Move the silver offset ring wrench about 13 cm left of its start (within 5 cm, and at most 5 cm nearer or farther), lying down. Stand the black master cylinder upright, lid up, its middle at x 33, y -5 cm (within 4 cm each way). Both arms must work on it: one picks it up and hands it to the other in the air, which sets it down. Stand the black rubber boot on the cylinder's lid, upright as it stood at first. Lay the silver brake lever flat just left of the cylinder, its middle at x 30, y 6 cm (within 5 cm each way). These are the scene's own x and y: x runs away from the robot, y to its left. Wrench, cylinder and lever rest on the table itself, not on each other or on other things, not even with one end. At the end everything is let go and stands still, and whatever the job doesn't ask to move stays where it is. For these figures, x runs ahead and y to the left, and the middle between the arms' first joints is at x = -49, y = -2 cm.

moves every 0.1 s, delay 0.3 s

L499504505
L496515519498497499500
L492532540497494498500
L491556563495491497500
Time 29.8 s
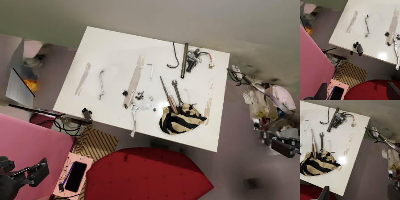C572 R601645270493586550599501511087 L414646250494587549599501510087

L492582583493488496500
L495572570494490497500
L500592576493488497500
L507612578493486497500
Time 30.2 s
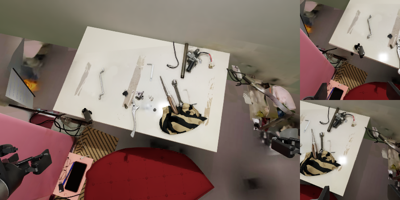C572 R601645270493586550599501511087 L413653259494588547599500514087

L508594561494488498500
L515613561494486498500
L522625555494486499500
L519602541495489499500
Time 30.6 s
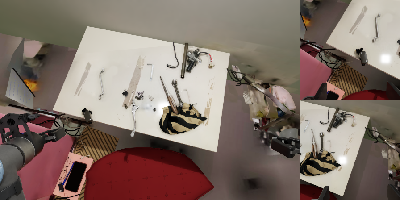C572 R601645270493586550599501511087 L412674277492591541597498524087

L523611535495488500500
L525610526496488500500
L525605519496489501500
L521587512497491501500
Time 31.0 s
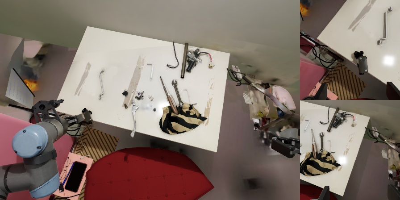C572 R601645270493586550599501511087 L415697290489593536594498534087

L515560506498494501500
L509537502499496500500
L505520501
L503510500
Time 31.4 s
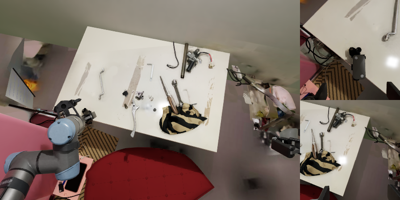C572 R601645270493586550599501511087 L421724297486594531590500543087

L502505500
L501503499
L501502499
hold
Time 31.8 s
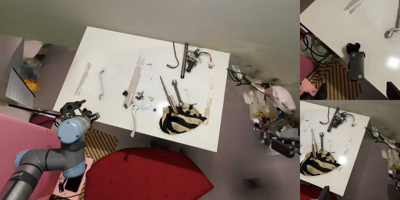C572 R601645270493586550599501511087 L423730297485594531589500545087

hold
hold
hold
hold
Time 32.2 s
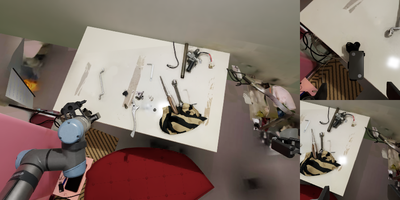C572 R601645270493586550599501511087 L423731297485594530589500545087

L499505502500501500465
L498511504500502500465
L498516506500502500465
L497520508
L497522508500502500479
L497523509500502500493
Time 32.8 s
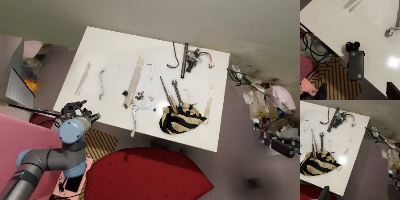C572 R601645270493586550599501511087 L423732297485594530589500545081

L497523509
L498519507
L498516506
L498513505
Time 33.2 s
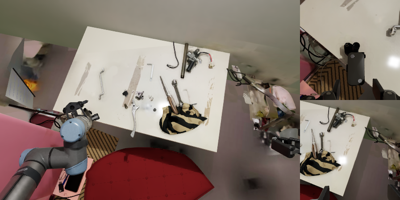C572 R601645270493586550599501511087 L423737299485594531590500543052

L498508504
L498505503
L499502502500501500460
L499501502500501500460
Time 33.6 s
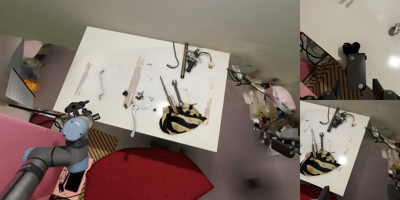C572 R601645270493586550599501511087 L422741300486594531590500543052

L499500502500501500460
L499499502
L499499502500500500461
L500499501500500500469
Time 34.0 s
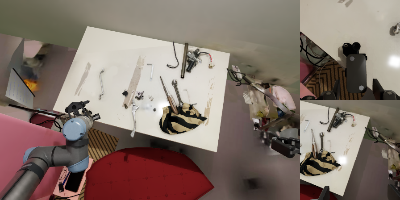C572 R601645270493586550599501511087 L422742301486594531591500542045

L502490503500502500469
L503481504500505500469
L508478507500513500490
L512476509501520500490
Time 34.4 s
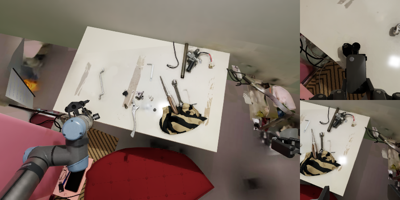C572 R601645270493586550599501511087 L422742301486594531591500542031

L516481509501526500490
L519485509501530500490
L520488509500532500490
L521490509500533500490
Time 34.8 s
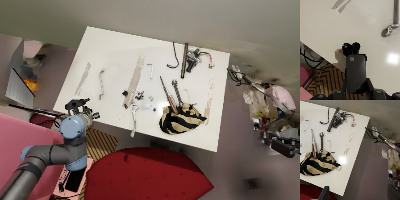C572 R601645270493586550599501511087 L424738303489594531594500533031

L521491509500533500490
L522491509501534500490
L522491509501534500490
L522492509501534500490
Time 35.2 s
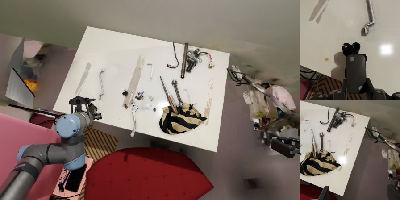C572 R601645270493586550599501511087 L428736305497594533600500508031

L522492509501534500490
L522493509500534500490
L521494509500534500490
L521494508500534500490
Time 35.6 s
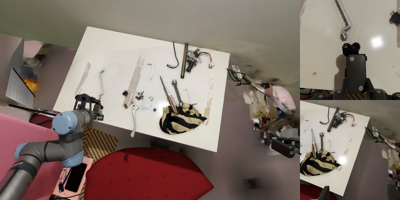C572 R601645270493586550599501511087 L433734307507594533598500480031

L521494508500534500490
L522494508500534500490
L522493508500534500490
L521494508500533500490
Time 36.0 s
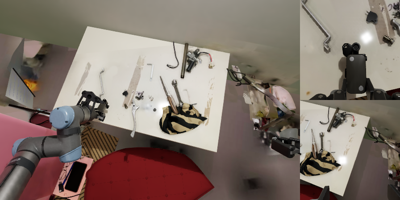C572 R601645270493586550599501511087 L438732309516594530588500453031

L517495506500526500490
L517495505500524500490
L516496505500523500490
L515496504500521500490
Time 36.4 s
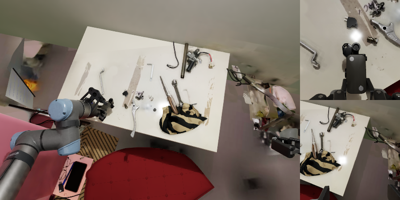C572 R601645270493586550599501511087 L443730311523594524572500431031

L514496504500521500490
L514496504500520500490
L513497504500519500490
L512497504500517500490
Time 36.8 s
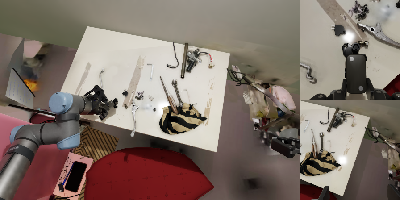C572 R601645270493586550599501511087 L446729313528594520557500418031

L511498503500516500490
L510498503500515500490
L510498502500514500490
L509498502500512500490
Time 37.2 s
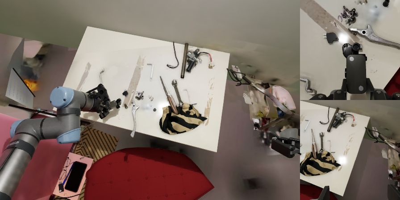C572 R601645270493586550599501511087 L449728314530594515544500410031

L509498502500511500490
L508498501499510500490
L507499501499508500490
L506499501499508500490
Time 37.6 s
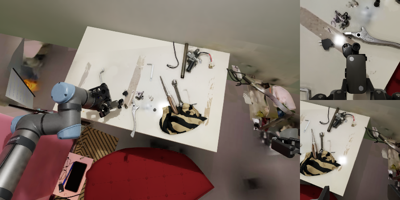C572 R601645270493586550599501511087 L451728315532594512533501406031

L506499501500507500490
L505499501500507500490
L505499500500506500490
L505499500500506500490
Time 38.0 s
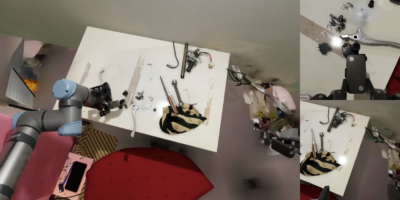C572 R601645270493586550599501511087 L453728315532594509526500403031

L505499500500506500490
L506499500500506500490
L506499501500506500490
L506499501500506500490
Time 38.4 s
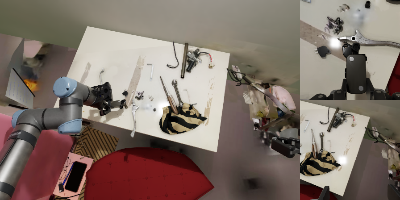C572 R601645270493586550599501511087 L453727316533594507521500402031

L505499501500506500490
L505499501500507500490
L504500500500505500490
L504500500500504500490
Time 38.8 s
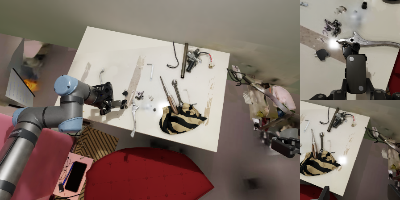C572 R601645270493586550599501511087 L454727316533594506516500401031

L503500499
L502500499
L502500499
L502500499
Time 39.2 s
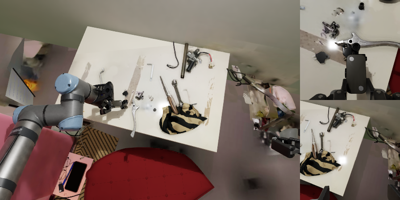C572 R601645270493586550599501511087 L455727316533594504511501401031

L502500499
hold
hold
hold
hold
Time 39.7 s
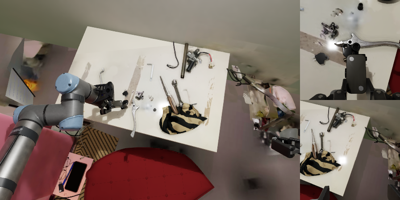C572 R601645270493586550599501511087 L455727316533594504510501401031

hold
R496500503500499500500
R484502512499494500500
R465504526498488500500
R440508543498479501500
R415514559497471502500
R391522573497463502500
R409519559498469502500
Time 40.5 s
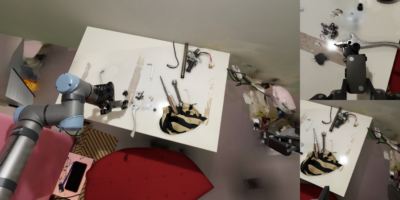C572 R597646273491587549599502515087 L456727316533594504510500401031

R393528565499465503500
R378539569500460504500
R400534555500467503500
R382547559501461505500
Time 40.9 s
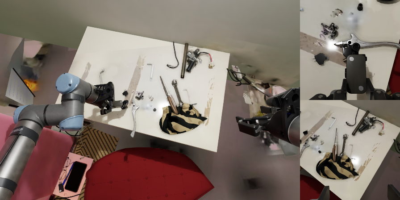C572 R576650288478588543592504540087 L456727316533594504510500401031

R412537542501471504500
R393552546502465506500
R376568546503459507500
R397558537503466506500
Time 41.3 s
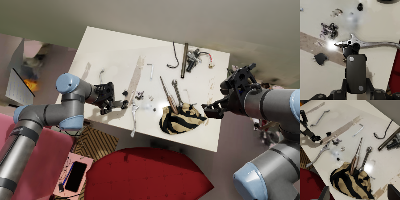C572 R553657301466587535578506562087 L456727316533594504510500401031

R384573535505462508500
R415556523504472506500
R404569521505468508500
R398582516506465510500
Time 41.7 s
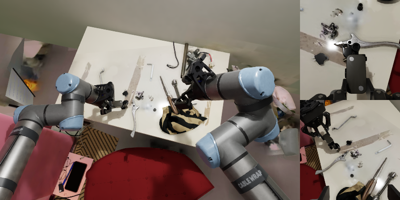C572 R524672313451584523553508584087 L456727316533594504510500401031

R417568511505471509500
R415577506506469510500
R419579501506470510500
R423580496506471511500
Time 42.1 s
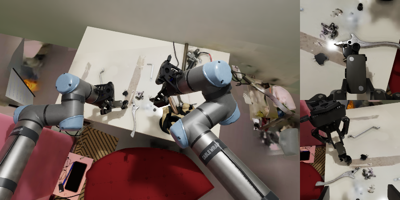C572 R504685318443581513532507594087 L456727316533594504510500401031

R433573494506474510500
R449558493504480508500
R467539494503487505500
R481523496502492503500
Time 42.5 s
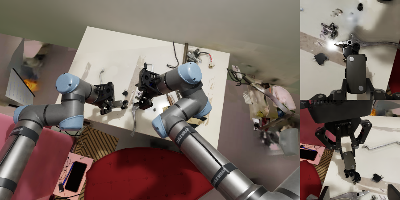C572 R481706320434575500503504600087 L456727316533594504510500401031

R490512498501496502500
R495506499
R497503499
R498502499
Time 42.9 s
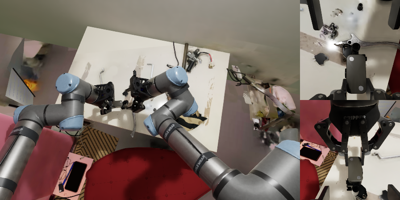C572 R472717318430571493491501600087 L456727316533594504510500401031

hold
hold
hold
hold
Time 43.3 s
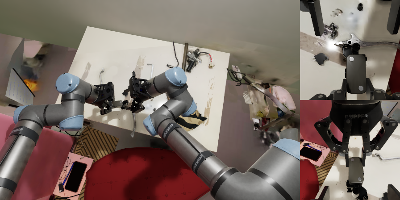C572 R471718318430571492489500599087 L456727316533594504510500401031

hold
R497504500500500500465
R492508499500500500465
R488512499500500500465
R485514499
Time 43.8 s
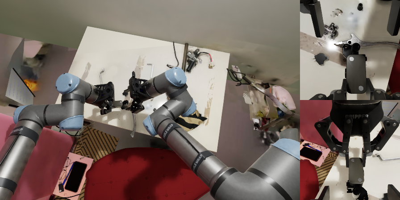C572 R471718318430571492489500599087 L456727316533594504510500401031

R484516499500500500472
R483517499500500500486
R483517499
R485515499
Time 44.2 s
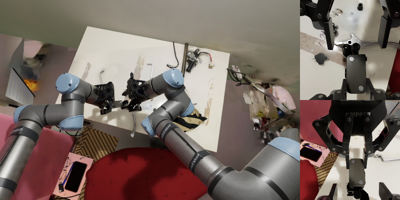C572 R469720318430571492489500599066 L456727316533594504510500401031

R489510499
R493506500
R496503500500500499460
R498501501500500499460
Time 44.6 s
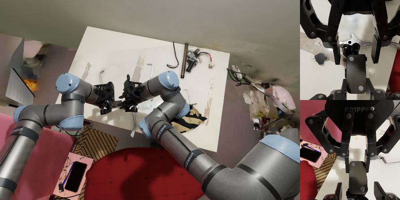C572 R464725317430570492488500599052 L456727316533594504510500401031

R499501501500500500460
hold
R500501500500500500460
R500500500500500500469
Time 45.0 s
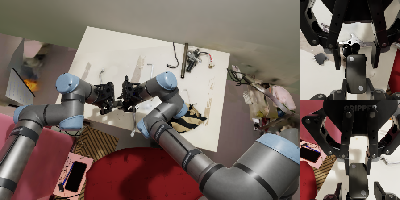C572 R463726317430571492488500599049 L456727316533594504510500401031

R501500500500501500469 L500500500499500499518
R501500500500501500469 L500500500499500499518
L500500500499500499518
L500501500500500500518
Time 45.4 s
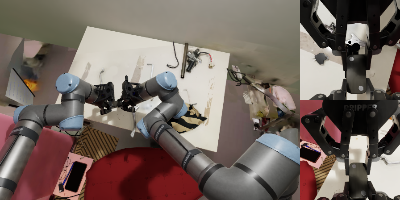C572 R463726317430571491488500599031 L456727316533594504510501401031

L498497500500500500514
L496493500
L495489500
R500498500 L494486500
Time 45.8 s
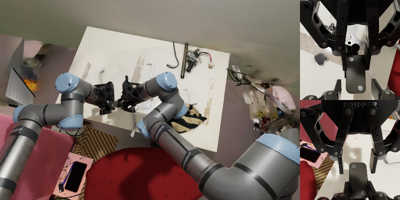C572 R463727317430571492489501599031 L456726316534594503510500401049

R500498501 L495485500
R500498501 L495486500
L495487500
L496488500
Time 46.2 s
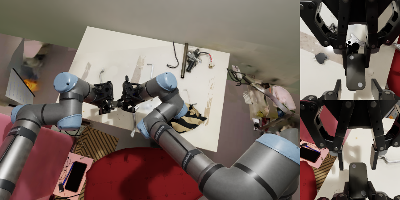C572 R463727317430571492489501599031 L455725316534594503510500401049

L496489500
L496490500
L497491500
L497492500
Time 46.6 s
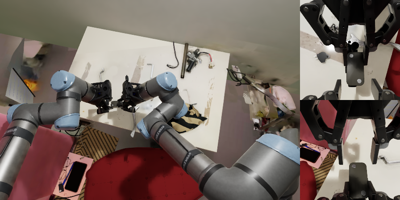C572 R463726317430571492489500599031 L454722316534594503510500401049

L497492500
L497493500
L497493500
L498494500
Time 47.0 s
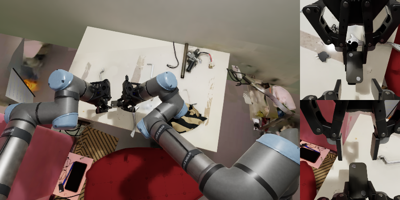C572 R463726317430571492489500599031 L453720316534594503510500401049

L498494500
L498495500
L498495500
L498495500
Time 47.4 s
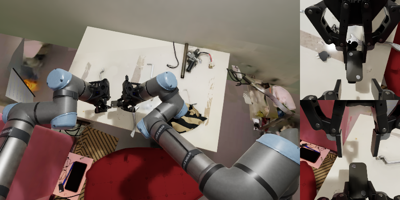C572 R463726317430571492489500599031 L452718316534594503510500401049

L498495500
L498495500
L498495500
L498495500
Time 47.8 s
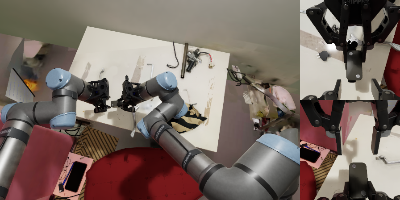C572 R463726317430571492489500599031 L452717316534594503510500401049

L498495500
L499496500
L499497500
L499497500
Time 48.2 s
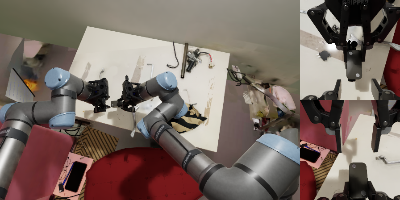C572 R463726317430571492489500599031 L452717316534594503510500401049

L500498500
hold
hold
hold
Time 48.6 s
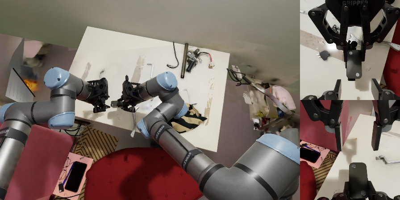C572 R463726317430571492489500599031 L452716316534594503510500401049

R501501507
R506504525
R514508551
R525512578500499499490
R537516600
R549518611
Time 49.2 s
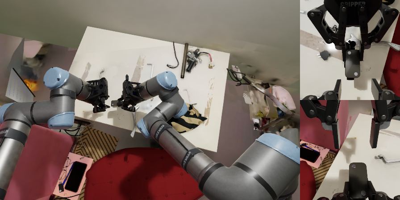C572 R464727319430571492489500599031 L452715316534594504510500401049

R557519610
R558518598500500501490
R550514576
R535509550
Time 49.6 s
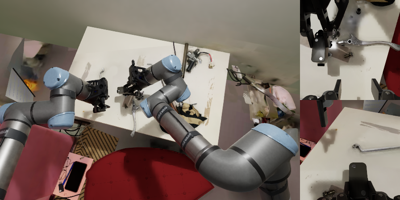C572 R471730341430571492489501599031 L451715316534594504511500401049

R522505530
R511502515
R506501507
R503500503
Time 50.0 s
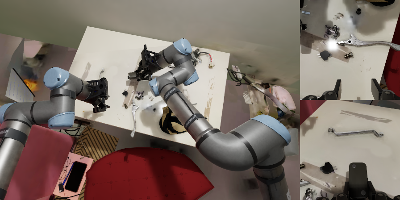C572 R483734360430571492489501599031 L452715316534594504510500401049

R501499502
hold
hold
hold
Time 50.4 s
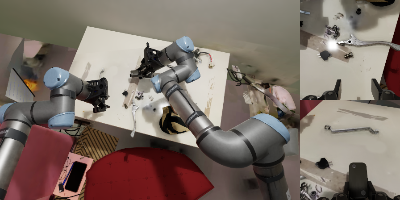C572 R485735363430571492489501599031 L452715316534594504510500401049

hold
hold
hold
hold
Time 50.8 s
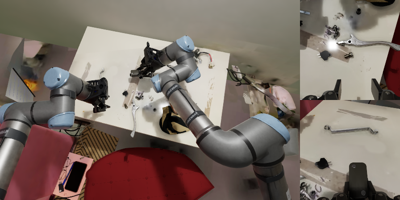C572 R485734363430571492489501599031 L452715316534594504511500401049

L501502500499498500500
L503504499498495501500
L505506499496491502500
L508509498495488503500
L510511497493484503500
L512514497492481504500
L515516496491478504500
L516518495490475505500
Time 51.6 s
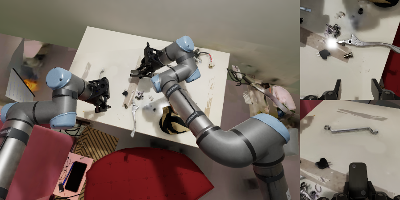C572 R485734363430571492489501599031 L452716316533594503515498401049

L518519495490473506500
L519520494490470506500
L521521494490468507500
L522522493490466507500
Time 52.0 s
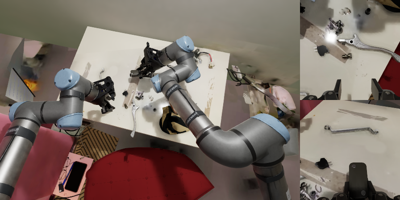C572 R485734363430571492489501599031 L456720315529596502534491406049

L522523492490465508500
L523523492491464508500
L523524492491463509500
L523523491492463509500
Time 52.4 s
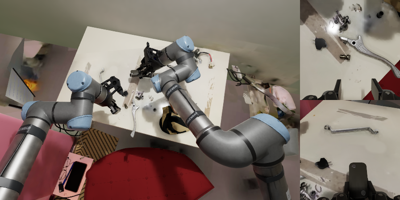C572 R485734363430571492489501599031 L461725313523597500557486419049

L523523491493462509500
L522522492494463509500
L522521492496463508500
L521520492497464508500
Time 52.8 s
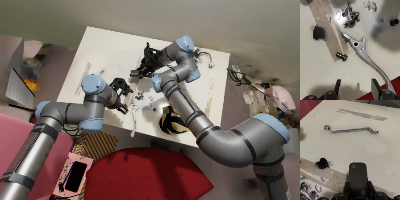C572 R485734363430571492489501599031 L466731311517599499580486441049

L520519492498466508500
L519518491498467508500
L518517492498470507500
L517516492499472506500
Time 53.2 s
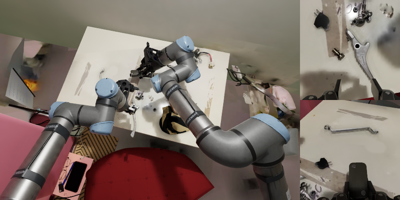C572 R485734363430571492489501599031 L471735309511599499593489465049

L515514493500475506500
L513512495500478505500
L511510496500481504500
L508508496500485503500
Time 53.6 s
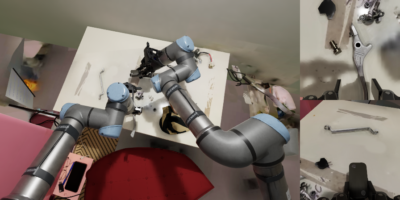C572 R485734363430571492489501599031 L476740307505600499600495494049

L506505498501489502500
L504503499501493502500
L502502500501496501500
L501502499
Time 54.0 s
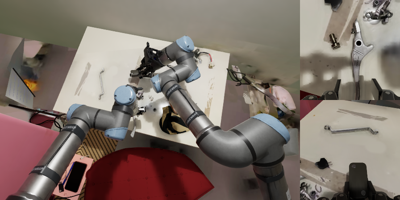C572 R485734363430571492489501599031 L479742306501600499599499511049

hold
hold
hold
hold
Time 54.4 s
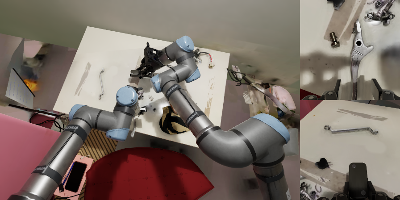C572 R485734363430571492489501599031 L480743306500600500599500515049

hold
hold
R500507500 L500503500499500500480
R500513500 L500505501499500500480
R500518500 L500508501500499500479
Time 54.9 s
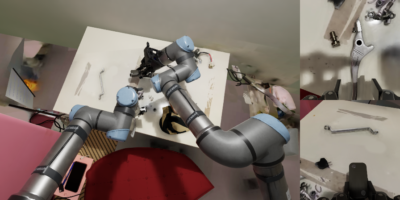C572 R485734363430571492489501599031 L480743305500600500599500515049

R500523499 L500509501
R501521499 L500512502500499500493
R501517499 L500517501
R501513499 L499520500
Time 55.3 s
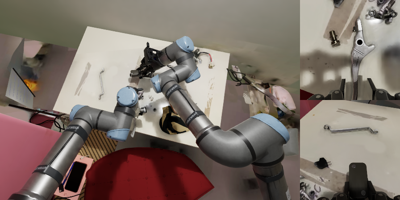C572 R485736363430571492489500599031 L480744305500600500599500516032

R500510499 L499518500
R500509499 L499515500
R500509499 L499513500
R500508499 L500509501
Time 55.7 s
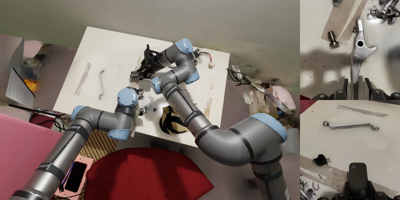C572 R485739363430571492489500599031 L480747306500600500599500516028

R501507499 L500506501
R501506499500500500517 L500503501500500500472
R501505499500500500517 L500501500500500500472
R500505499500500500517 L499500500500500500472
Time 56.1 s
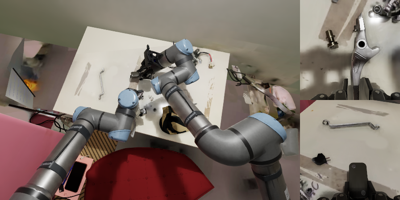C572 R485740363430571492489500599031 L480751306500600499599500516028

R500503500500500500517
R500496499500500500517 L499500500500500500485
R501489499500500500505 L500500500500500500487
R501483498 L500500500500500500487
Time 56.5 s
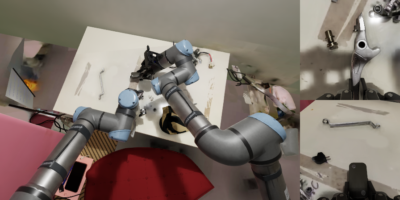C572 R485741363430571492489500599037 L480752306500600499599500516014

R501482498 L500500500500500500487
R506471491 L499490501
R511464482 L499481502
R517457474 L493466515
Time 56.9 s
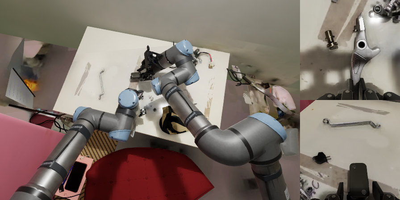C572 R485740363430571492489500599048 L480752306500600500599500516013

R521453468 L488451529
R517462474 L489457528
R513472482 L491467522
R507482490 L494479514
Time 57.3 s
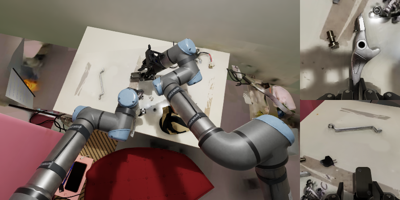C572 R487734359430571492489500599048 L479749306500600499599500516013

R504489495 L497487508
R502492498 L499493504
R501494499 L500497501
R501495500
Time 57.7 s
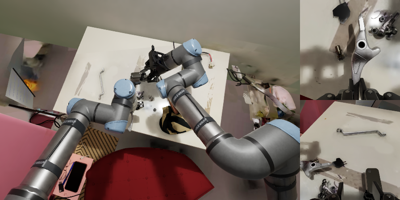C572 R491727354430571492489500599048 L477740312500600499599500516013

R500497500 L501503498
L501503497
L501504497
L501504497
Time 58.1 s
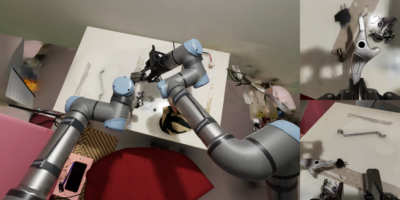C572 R491725354430571492489500599048 L476738313500600500599500516013

L501502498
hold
hold
hold
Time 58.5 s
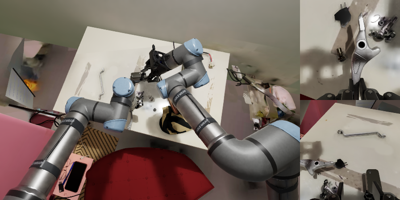C572 R491725354430571492489500599048 L476739313500600500599500516013

hold
L498500507
L493499524
L485500548500501500490
L473502572
L462504592500503500490
L452506603500503500490
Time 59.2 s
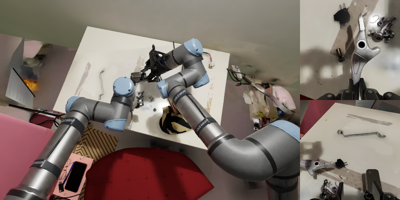C572 R491725354430571492489500599048 L477739313500600500599500516013

L445509604500504500490
L442511596500503500490
L445511582
L455510561
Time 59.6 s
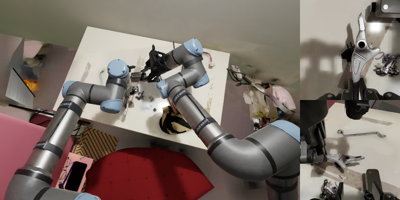C572 R491725354430571492489500599048 L469739334500600500599500514013

L468508539
L480506523
L489504511
L494503506
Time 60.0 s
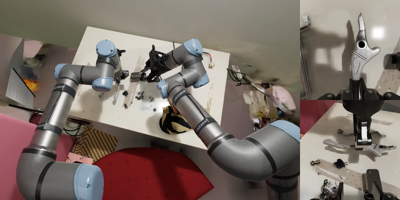C572 R491725354430571492489500599048 L457741355500600500599500512013

L496503503
L497503502
L498503501
L499502500
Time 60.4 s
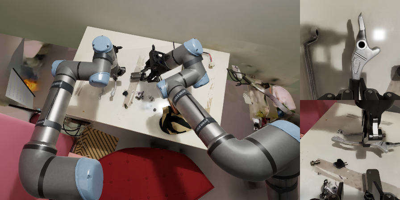C572 R491725354430571492489500599048 L453741358500600500599500512013

hold
hold
hold
hold
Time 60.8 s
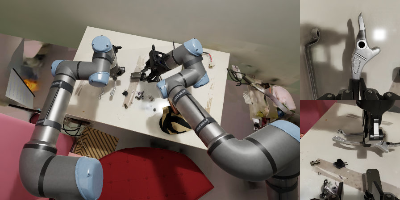C572 R491725354430571492489500599048 L453742359500600500599500512013

R500502496499501497500
R501508484497504492500
R504517467494509483500
R510525448492515475500
R519531430491521467500
R531534418493525462500 L500498500
R543532413496527460500 L500498500
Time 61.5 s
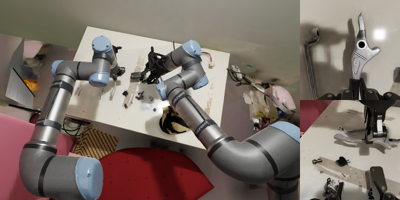C572 R491727350434575492492503600048 L452743359500600500599500512013

R551527416499527461500 L500498500
R553520427502524466500
R545513445503518474500
R532508464503512483500
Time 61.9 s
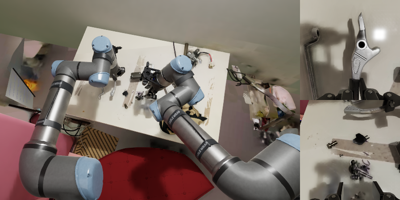C572 R497735332458591497513509599048 L452742359500600500599500512013

R520504479503507490500
R510502489502504495500
R505501495501502498500
R502500498
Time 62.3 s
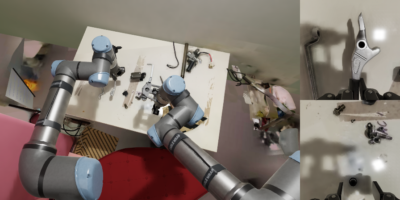C572 R507739318479598503529503596048 L452742359500600500599500512013

hold
hold
hold
hold
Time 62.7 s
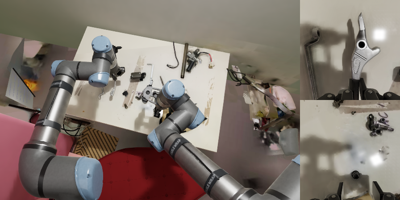C572 R510740316484599505533500595048 L452742359500600500599500512013

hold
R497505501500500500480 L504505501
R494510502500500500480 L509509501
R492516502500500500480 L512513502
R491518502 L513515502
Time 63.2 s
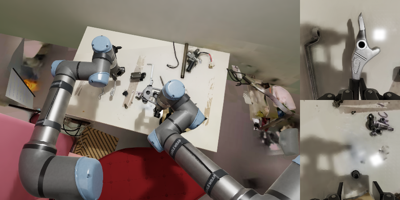C572 R510739316484598506533500594048 L452742359500600500599500512013

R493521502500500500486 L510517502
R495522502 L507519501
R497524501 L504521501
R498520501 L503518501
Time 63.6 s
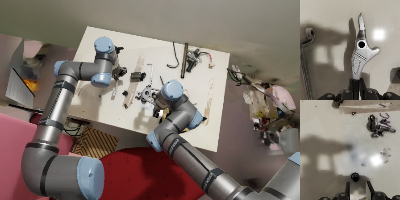C572 R509742316483598506533500594028 L454744359500600500599500512013

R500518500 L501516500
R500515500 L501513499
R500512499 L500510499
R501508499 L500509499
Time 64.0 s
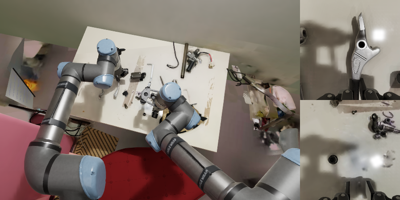C572 R508747316483598506533500594028 L456748359500600500599500512013

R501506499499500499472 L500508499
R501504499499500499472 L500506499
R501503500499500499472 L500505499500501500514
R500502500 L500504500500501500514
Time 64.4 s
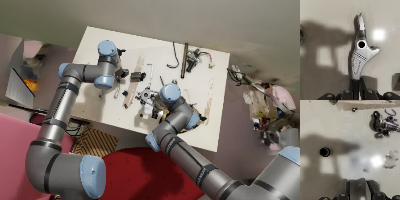C572 R507749316483598506533500594028 L456750359500600500599500512013

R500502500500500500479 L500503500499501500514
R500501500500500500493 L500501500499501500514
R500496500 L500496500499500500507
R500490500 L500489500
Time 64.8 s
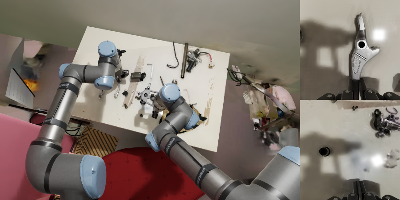C572 R508750316484599505533500594003 L456751359500600500599500512016

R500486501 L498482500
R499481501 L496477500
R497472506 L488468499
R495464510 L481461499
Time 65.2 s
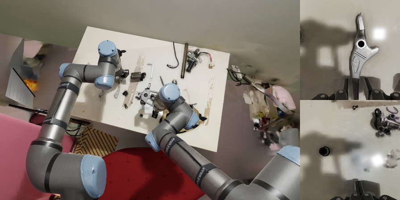C572 R508750316484599505533501594000 L456751359500600499599500511026

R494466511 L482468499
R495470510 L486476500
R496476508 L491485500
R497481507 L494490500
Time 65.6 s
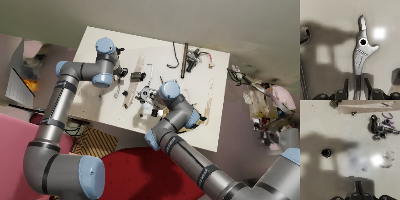C572 R507744317484599505533501594000 L454745359500600499599500511026

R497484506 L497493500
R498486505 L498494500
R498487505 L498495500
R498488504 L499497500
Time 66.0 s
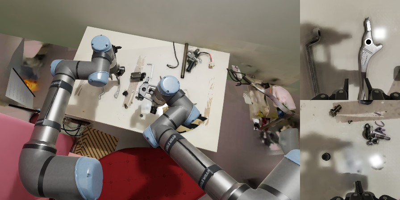C572 R506739319484599505533500594000 L452741359500600499599500511026

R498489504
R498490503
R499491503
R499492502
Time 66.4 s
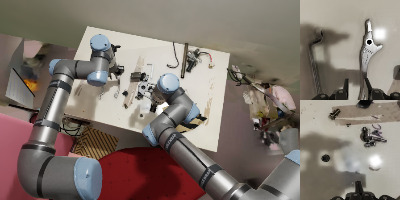C572 R505736320484599505533500594000 L451740359500600499599500512026

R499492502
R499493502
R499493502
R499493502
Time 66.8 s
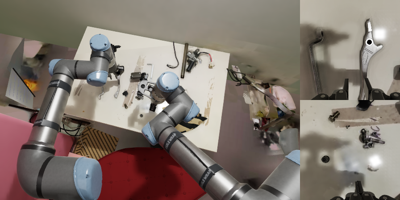C572 R505735321484599505533500594000 L451740359500600499599500512026

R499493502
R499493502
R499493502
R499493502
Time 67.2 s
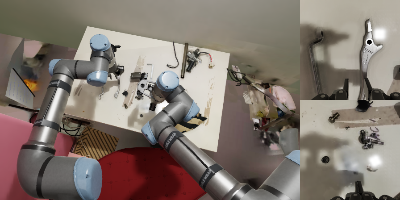C572 R505734321484599505533500594000 L451740359500600499599500512026

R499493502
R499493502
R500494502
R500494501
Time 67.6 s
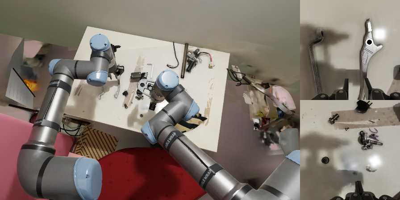C572 R505733322484599505533500594000 L451740359500600499599500512026

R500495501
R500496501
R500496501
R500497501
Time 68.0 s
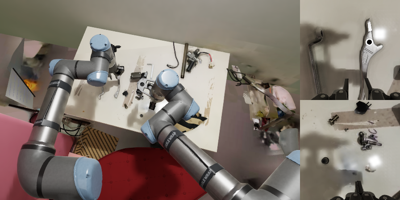C572 R505732322484599505533500594000 L451740359500600499599500512026

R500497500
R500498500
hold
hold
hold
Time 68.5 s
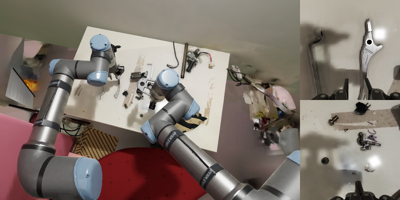C572 R505732322484599505533500594000 L451740359500600499599500512026

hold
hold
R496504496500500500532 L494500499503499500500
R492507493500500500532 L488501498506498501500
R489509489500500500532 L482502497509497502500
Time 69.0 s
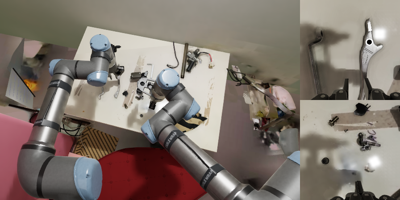C572 R504731322484598505533500594000 L451740359500600499599500512026

R486511487500500500532 L477500496511496502500
R487511488500500500525 L479500496510496502500
R487512488500500500510 L478500496511496502500
R486513487 L478500495511495502500
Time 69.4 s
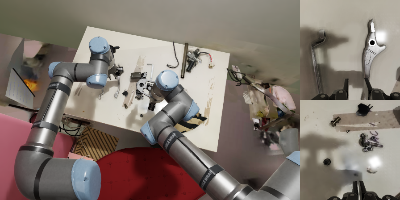C572 R503732321483598505533500595014 L450741358499600503599500513026

R485513486 L476500495512495502500
R485514485 L475500495512495502500
R487512487 L478500496511496502500
R487513487 L478500496511496502500
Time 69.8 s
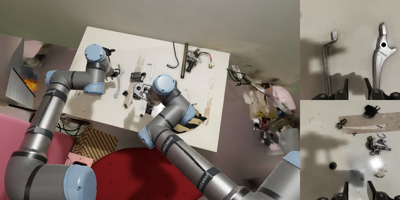C572 R500734318483598506533500595032 L445741358497599512599501516026

R486513487 L478500495511496502500
R485513486 L476500495511495502500
R484514486 L475501495512495502500
R487512488 L478500495510495502500
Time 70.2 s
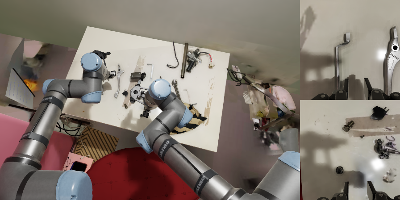C572 R497737315483598506533500595032 L440742357496598520598501519026

R488514488 L484500496508497502500
R489516489 L489499497505498501500
R489518489 L494499498
R491521492 L496499499
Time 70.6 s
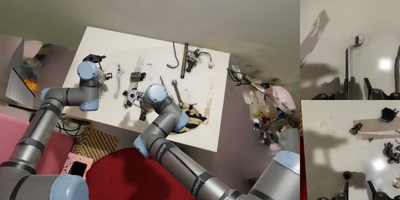C572 R493740312483598506533500595032 L434742356493595530597500523026

R494523494 L497499500
R496525496 L498499500
R498523498 L498498500
R499520499
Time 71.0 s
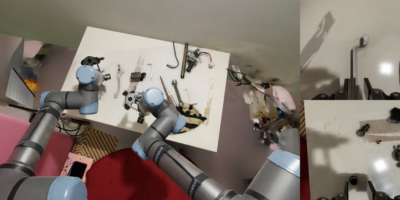C572 R491743309483598506533500595031 L432742355492594533597500524026

R500514499
R500510500
R500506500500500499468
R500504500500500499468
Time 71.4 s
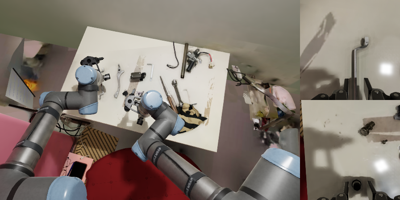C572 R490748309483598506533500595031 L432742355492594533597500524026

R500503500500500499468
R500502500
R500502500500500499476
R500501500500500500486
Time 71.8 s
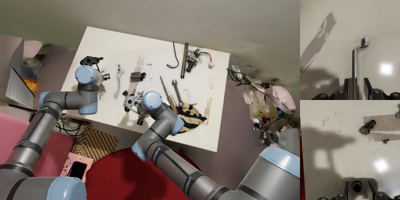C572 R490750309483598506532500595028 L432742355492594533597500525026

R500494500500500500486
R500488501500500500486
R500482501
R499481501
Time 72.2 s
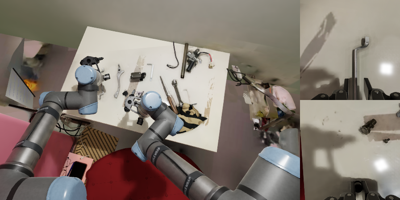C572 R490750309484599506532500595014 L432742355492594533597500525026

R499479504
R499478506
R499478508
R499478509
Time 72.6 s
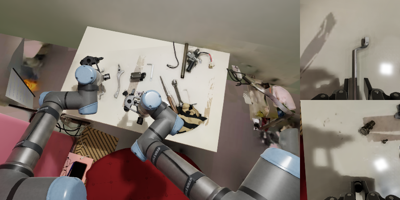C572 R490748309484599505532500595014 L432742355492594533597500525026

R499479509
R499480509
R500482508
R500484507
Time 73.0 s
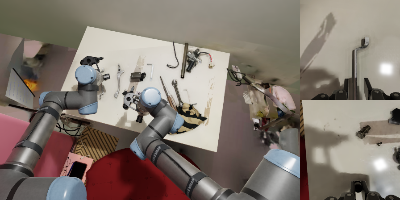C572 R490743310484599505533500595014 L432742355492594533597500525026

R500485506
R500486506
R499487506
R499488505
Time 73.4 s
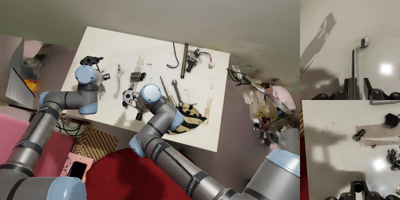C572 R489739312484599505533500595014 L432742355492594533597500525026

R499488505
R500489504
R500490504
R500491504
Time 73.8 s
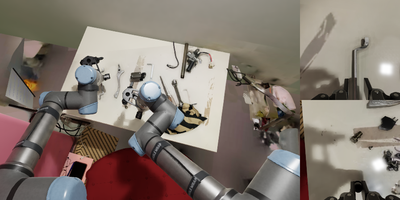C572 R489737313484599505533500595014 L432742355492594533597500525026

R500491503
R500492503
R500492503
R500492503
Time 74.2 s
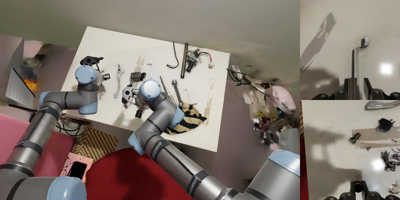C572 R489735314484599505533500595014 L432742355492594533597500525026

R500493503
R500493502
R500493502
R500493502
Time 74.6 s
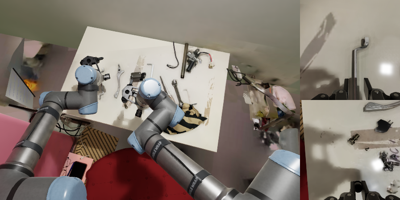C572 R489734315484599505533500595014 L432742355492594533597500525026

R500493502
R500493502
R500493502
R500493502
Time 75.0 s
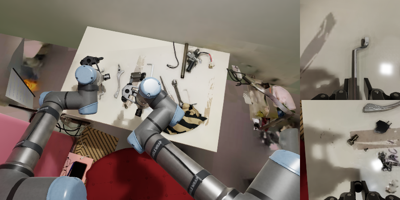C572 R489733315484599505533500595014 L432742355492594533597500525026

R500494502
R500495502
R500496501
R500496501
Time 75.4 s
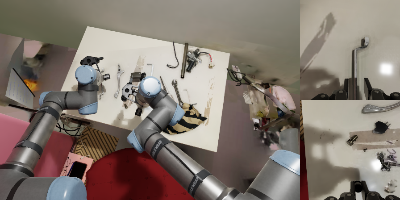C572 R489732316484599505533500595014 L432742355492594533597500525026

R500497500
R500497500
hold
hold
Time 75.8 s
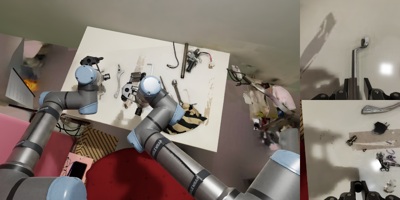C572 R489732316484599505533500595014 L432742355492594533597500525026

hold
hold
hold
hold
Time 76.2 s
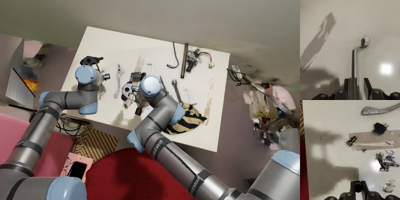C572 R489731316484599506532500595014 L432742355492594533597500525026

L500506499
L500512499500501500500
L500518499
L500522499500503500500
L500524499
L500519500
L500516500
L500513500
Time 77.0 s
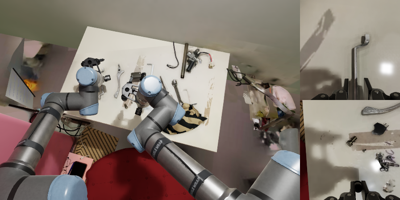C572 R489731316484599506532500595014 L432745355492594533597500523026

L499509500
L499506500
L499503500500500500474
L499502500500500500474
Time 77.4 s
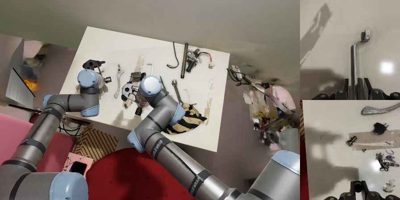C572 R489731316484599506532500595014 L432749355492594533598500522026

L499501501500500500474
hold
L500500501500500500487
L500499500500500500495
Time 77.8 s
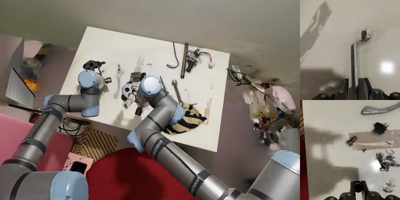C572 R489731316484599506532500595014 L432751355493594533598500522019

L499490500500500500495
L498480500500500500495
L489469498
L481458498
L482463498
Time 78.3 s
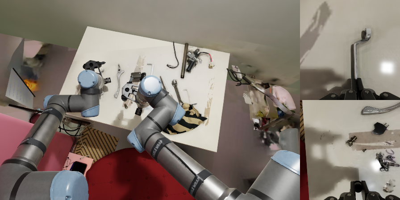C572 R489731316484599506532500595014 L432751355493594533598500522005

L486473498
L492483498
L496490499
L499493500
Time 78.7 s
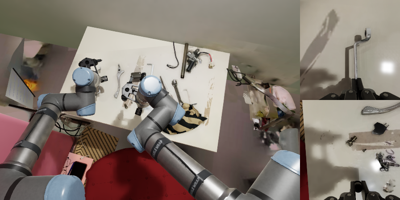C572 R489731316484599506532500595014 L428744354493594533598500522005

L500494500
L500496500
L500497500
hold
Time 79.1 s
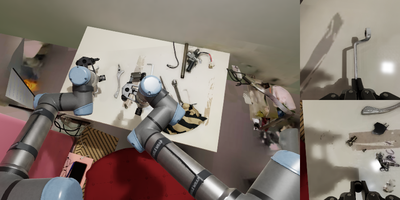C572 R489731316484599506532500595014 L427741354493594533598500522005

hold
hold
hold
hold
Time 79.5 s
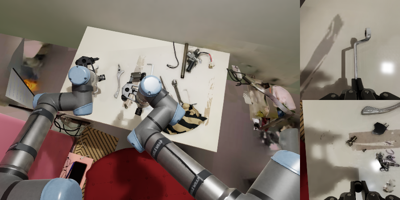C572 R489731316484599506532500595014 L427740354493594533598500522005

L497501500500498500495
L489503499499491500495
L478505497499482499495
L465507495498471499495
L454508493498462499495
L446509491499456500495
L442509490499453500495
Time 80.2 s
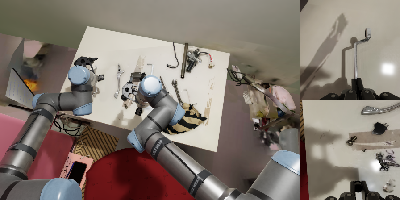C572 R489731316484599506532500595014 L425740353491594532596500528005

L443508489500454501495
L450507490501459501495
L461505492501468502495
L474504494501479501495
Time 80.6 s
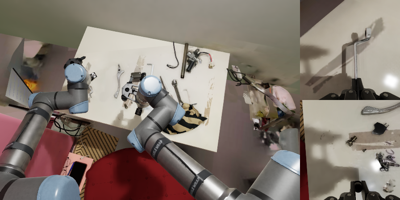C572 R489731316484599506532500595014 L413742351481595526581500558005

L484503497501487501495
L492502498500493501495
L496502499500497500495
L498502500
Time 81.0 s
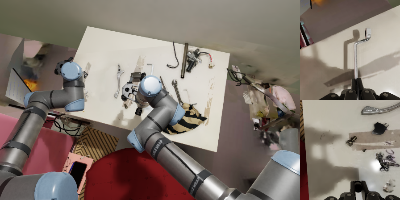C572 R489731316484599506532500595014 L403743349474594521562500579005

L499502500
hold
hold
hold
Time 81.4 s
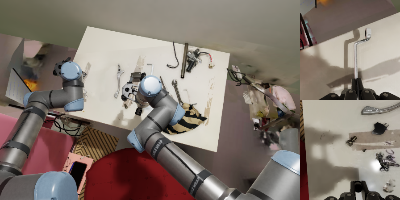C572 R489731316484599506532500595014 L402743349473594520558500581005

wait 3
R498500504
R494499516
R489498533
R484498552
R481497569
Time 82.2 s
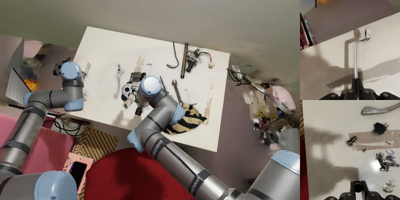C572 R489731316484599506532500595014 L401744349473594520558500581005

R481498582
R485500589
R490502591
R496504587
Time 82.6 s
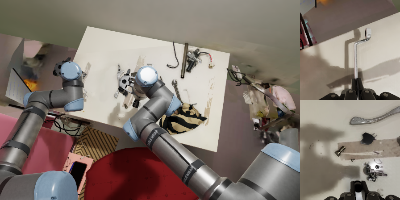C572 R485730327484598506532500595014 L401744349473594520558500581005

R501506578
R504507565
R505506548
R504505531
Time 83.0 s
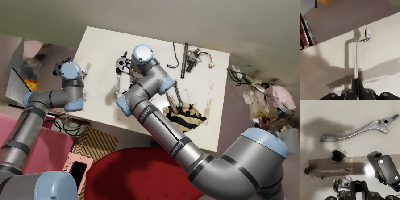C572 R482730348484598506532500595014 L401744349473594520558500581005

R503504517
R502503509
R502503504
R501503502
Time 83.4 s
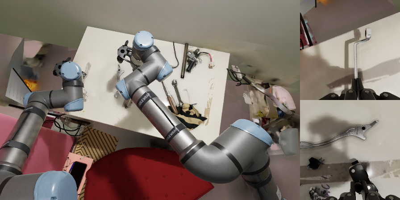C572 R483731361484598506532500595014 L401744349473594520558500581005

R501503501
R501502500
hold
hold
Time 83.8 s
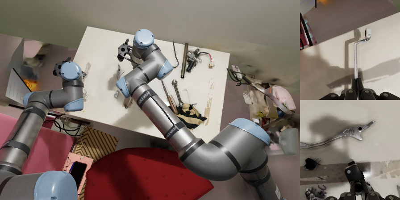C572 R483731363484598506532500595014 L401744349473594520558500581005

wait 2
R499505499 L500506500
R499509500 L500512500
R498513500 L500518500
R498514500 L500521500
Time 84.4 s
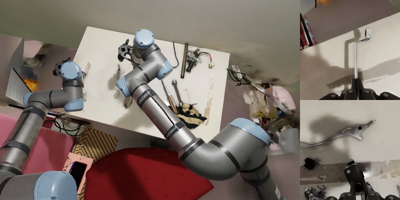C572 R483731363484599506532500595014 L401744349473594520558500581005

R498513500 L500521500
R498511500 L500517500
R498509500 L500514499
R498507500 L500512499
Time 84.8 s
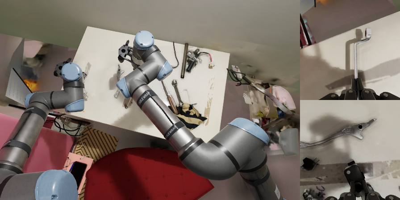C572 R483733363484599505532500595014 L401745349473594520558500581005

R499505500 L500509499
R499503500 L500507499
R499502500500500500514 L500506499499500500514
R499501500500500500514 L500505499499500500514
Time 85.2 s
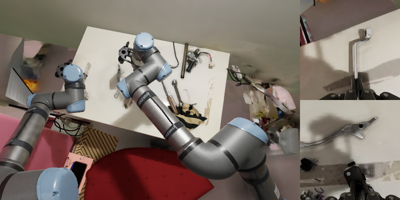C572 R483736363484599505532500595014 L401749349473594520558499581005

R499500500500500500514 L500504500500500500514
R499500500500500500514 L500503500500500500514
R499490500500500500514 L501491500500500500505
R500480500 L501481500
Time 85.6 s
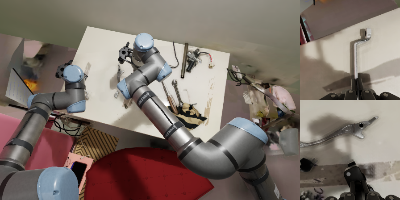C572 R483737363484599505532500595014 L401750349473594520558500581010

R511460493500500500525 L508465498500500500533
R521442487500500500525 L515450498500500500533
R531427482500500501525 L522440497501500500533
R539420478500500500524 L527436495501500500533
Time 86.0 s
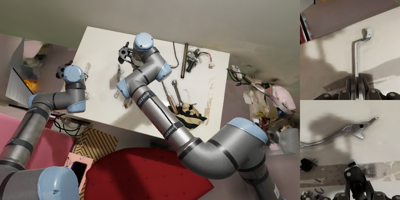C572 R483736363484599505532500595027 L401750349473594519558500581019

R532437482500500500517 L522448496501500500519
R524455487 L517459497501500500505
R514473492 L512470498
R508486496 L509477499
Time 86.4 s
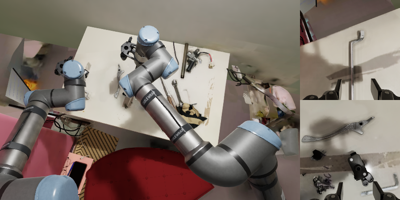C572 R489721359484599505532500595051 L406738348473594519558500581050

R504493498 L507481499
L506484500
R499502501 L505485500
R498504502 L505486500
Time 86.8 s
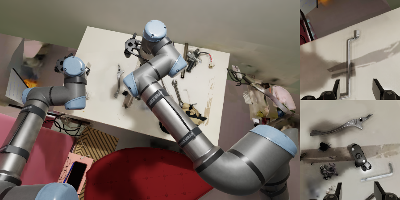C572 R493712356484599505532500595052 L409731347473594519558500581052

R497505502 L504487500
R497505502 L504488500
R498505502 L503488500
R498503501 L503489500
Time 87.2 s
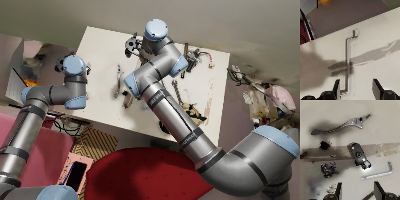C572 R494711356484599505532500595052 L411729347473594519558500581052

L503489500
L502490500
L502490501
L502490501
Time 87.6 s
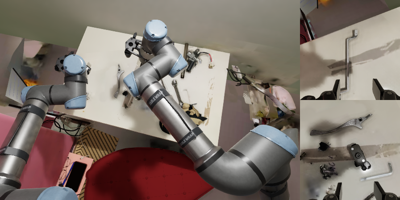C572 R494712357484599505532500595052 L411727347473594519558500581052

L502490501
L502490500
L502491500
L502491500
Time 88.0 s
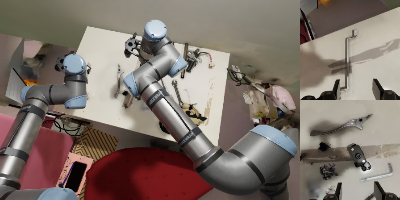C572 R493712357484599505532500595052 L412726347473594519558500581052

L502491500
L502491500
L502491501
L502492501
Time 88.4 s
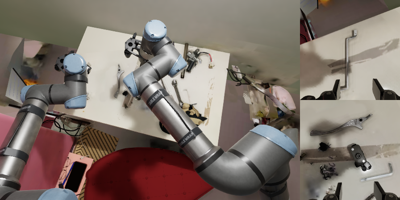C572 R493712357484599505532500595052 L412725346473594519558500581052

L501492501
L501493501
L501494501
L501494501
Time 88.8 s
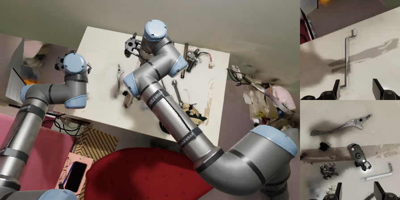C572 R493712356484599505532500595052 L413725346473594519558500581052

L500496500
L500497500
hold
hold
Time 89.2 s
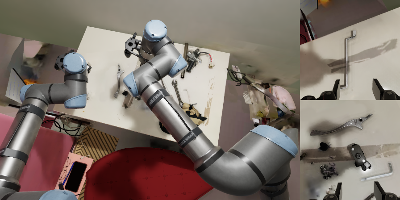C572 R493712356484599505532500595052 L413723347473594520558500581052

hold
L500502500
L500502500
L500502500
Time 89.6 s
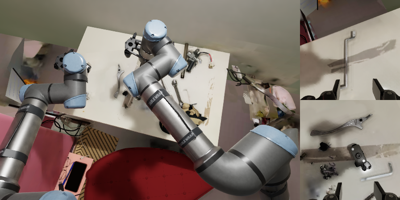C572 R493712356484599505532500595052 L413723347473594520558500581052

hold
hold
hold
hold
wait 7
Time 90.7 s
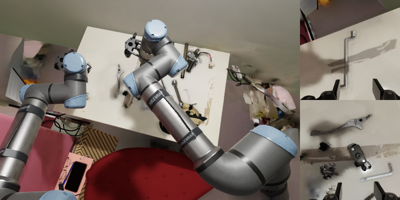C572 R493712356484599505532500595052 L413723347473594520558500581052

hold
hold
hold
hold
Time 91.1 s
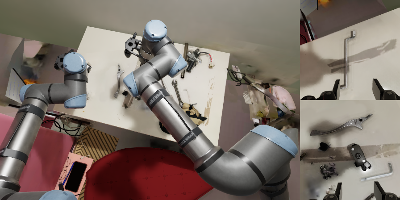C572 R493712356484599505532500595052 L413723347473594520558500581052

hold
hold
hold
hold
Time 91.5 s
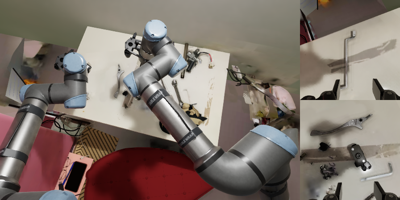C572 R493712357484599505532500595052 L413723347473594520558500581052

done
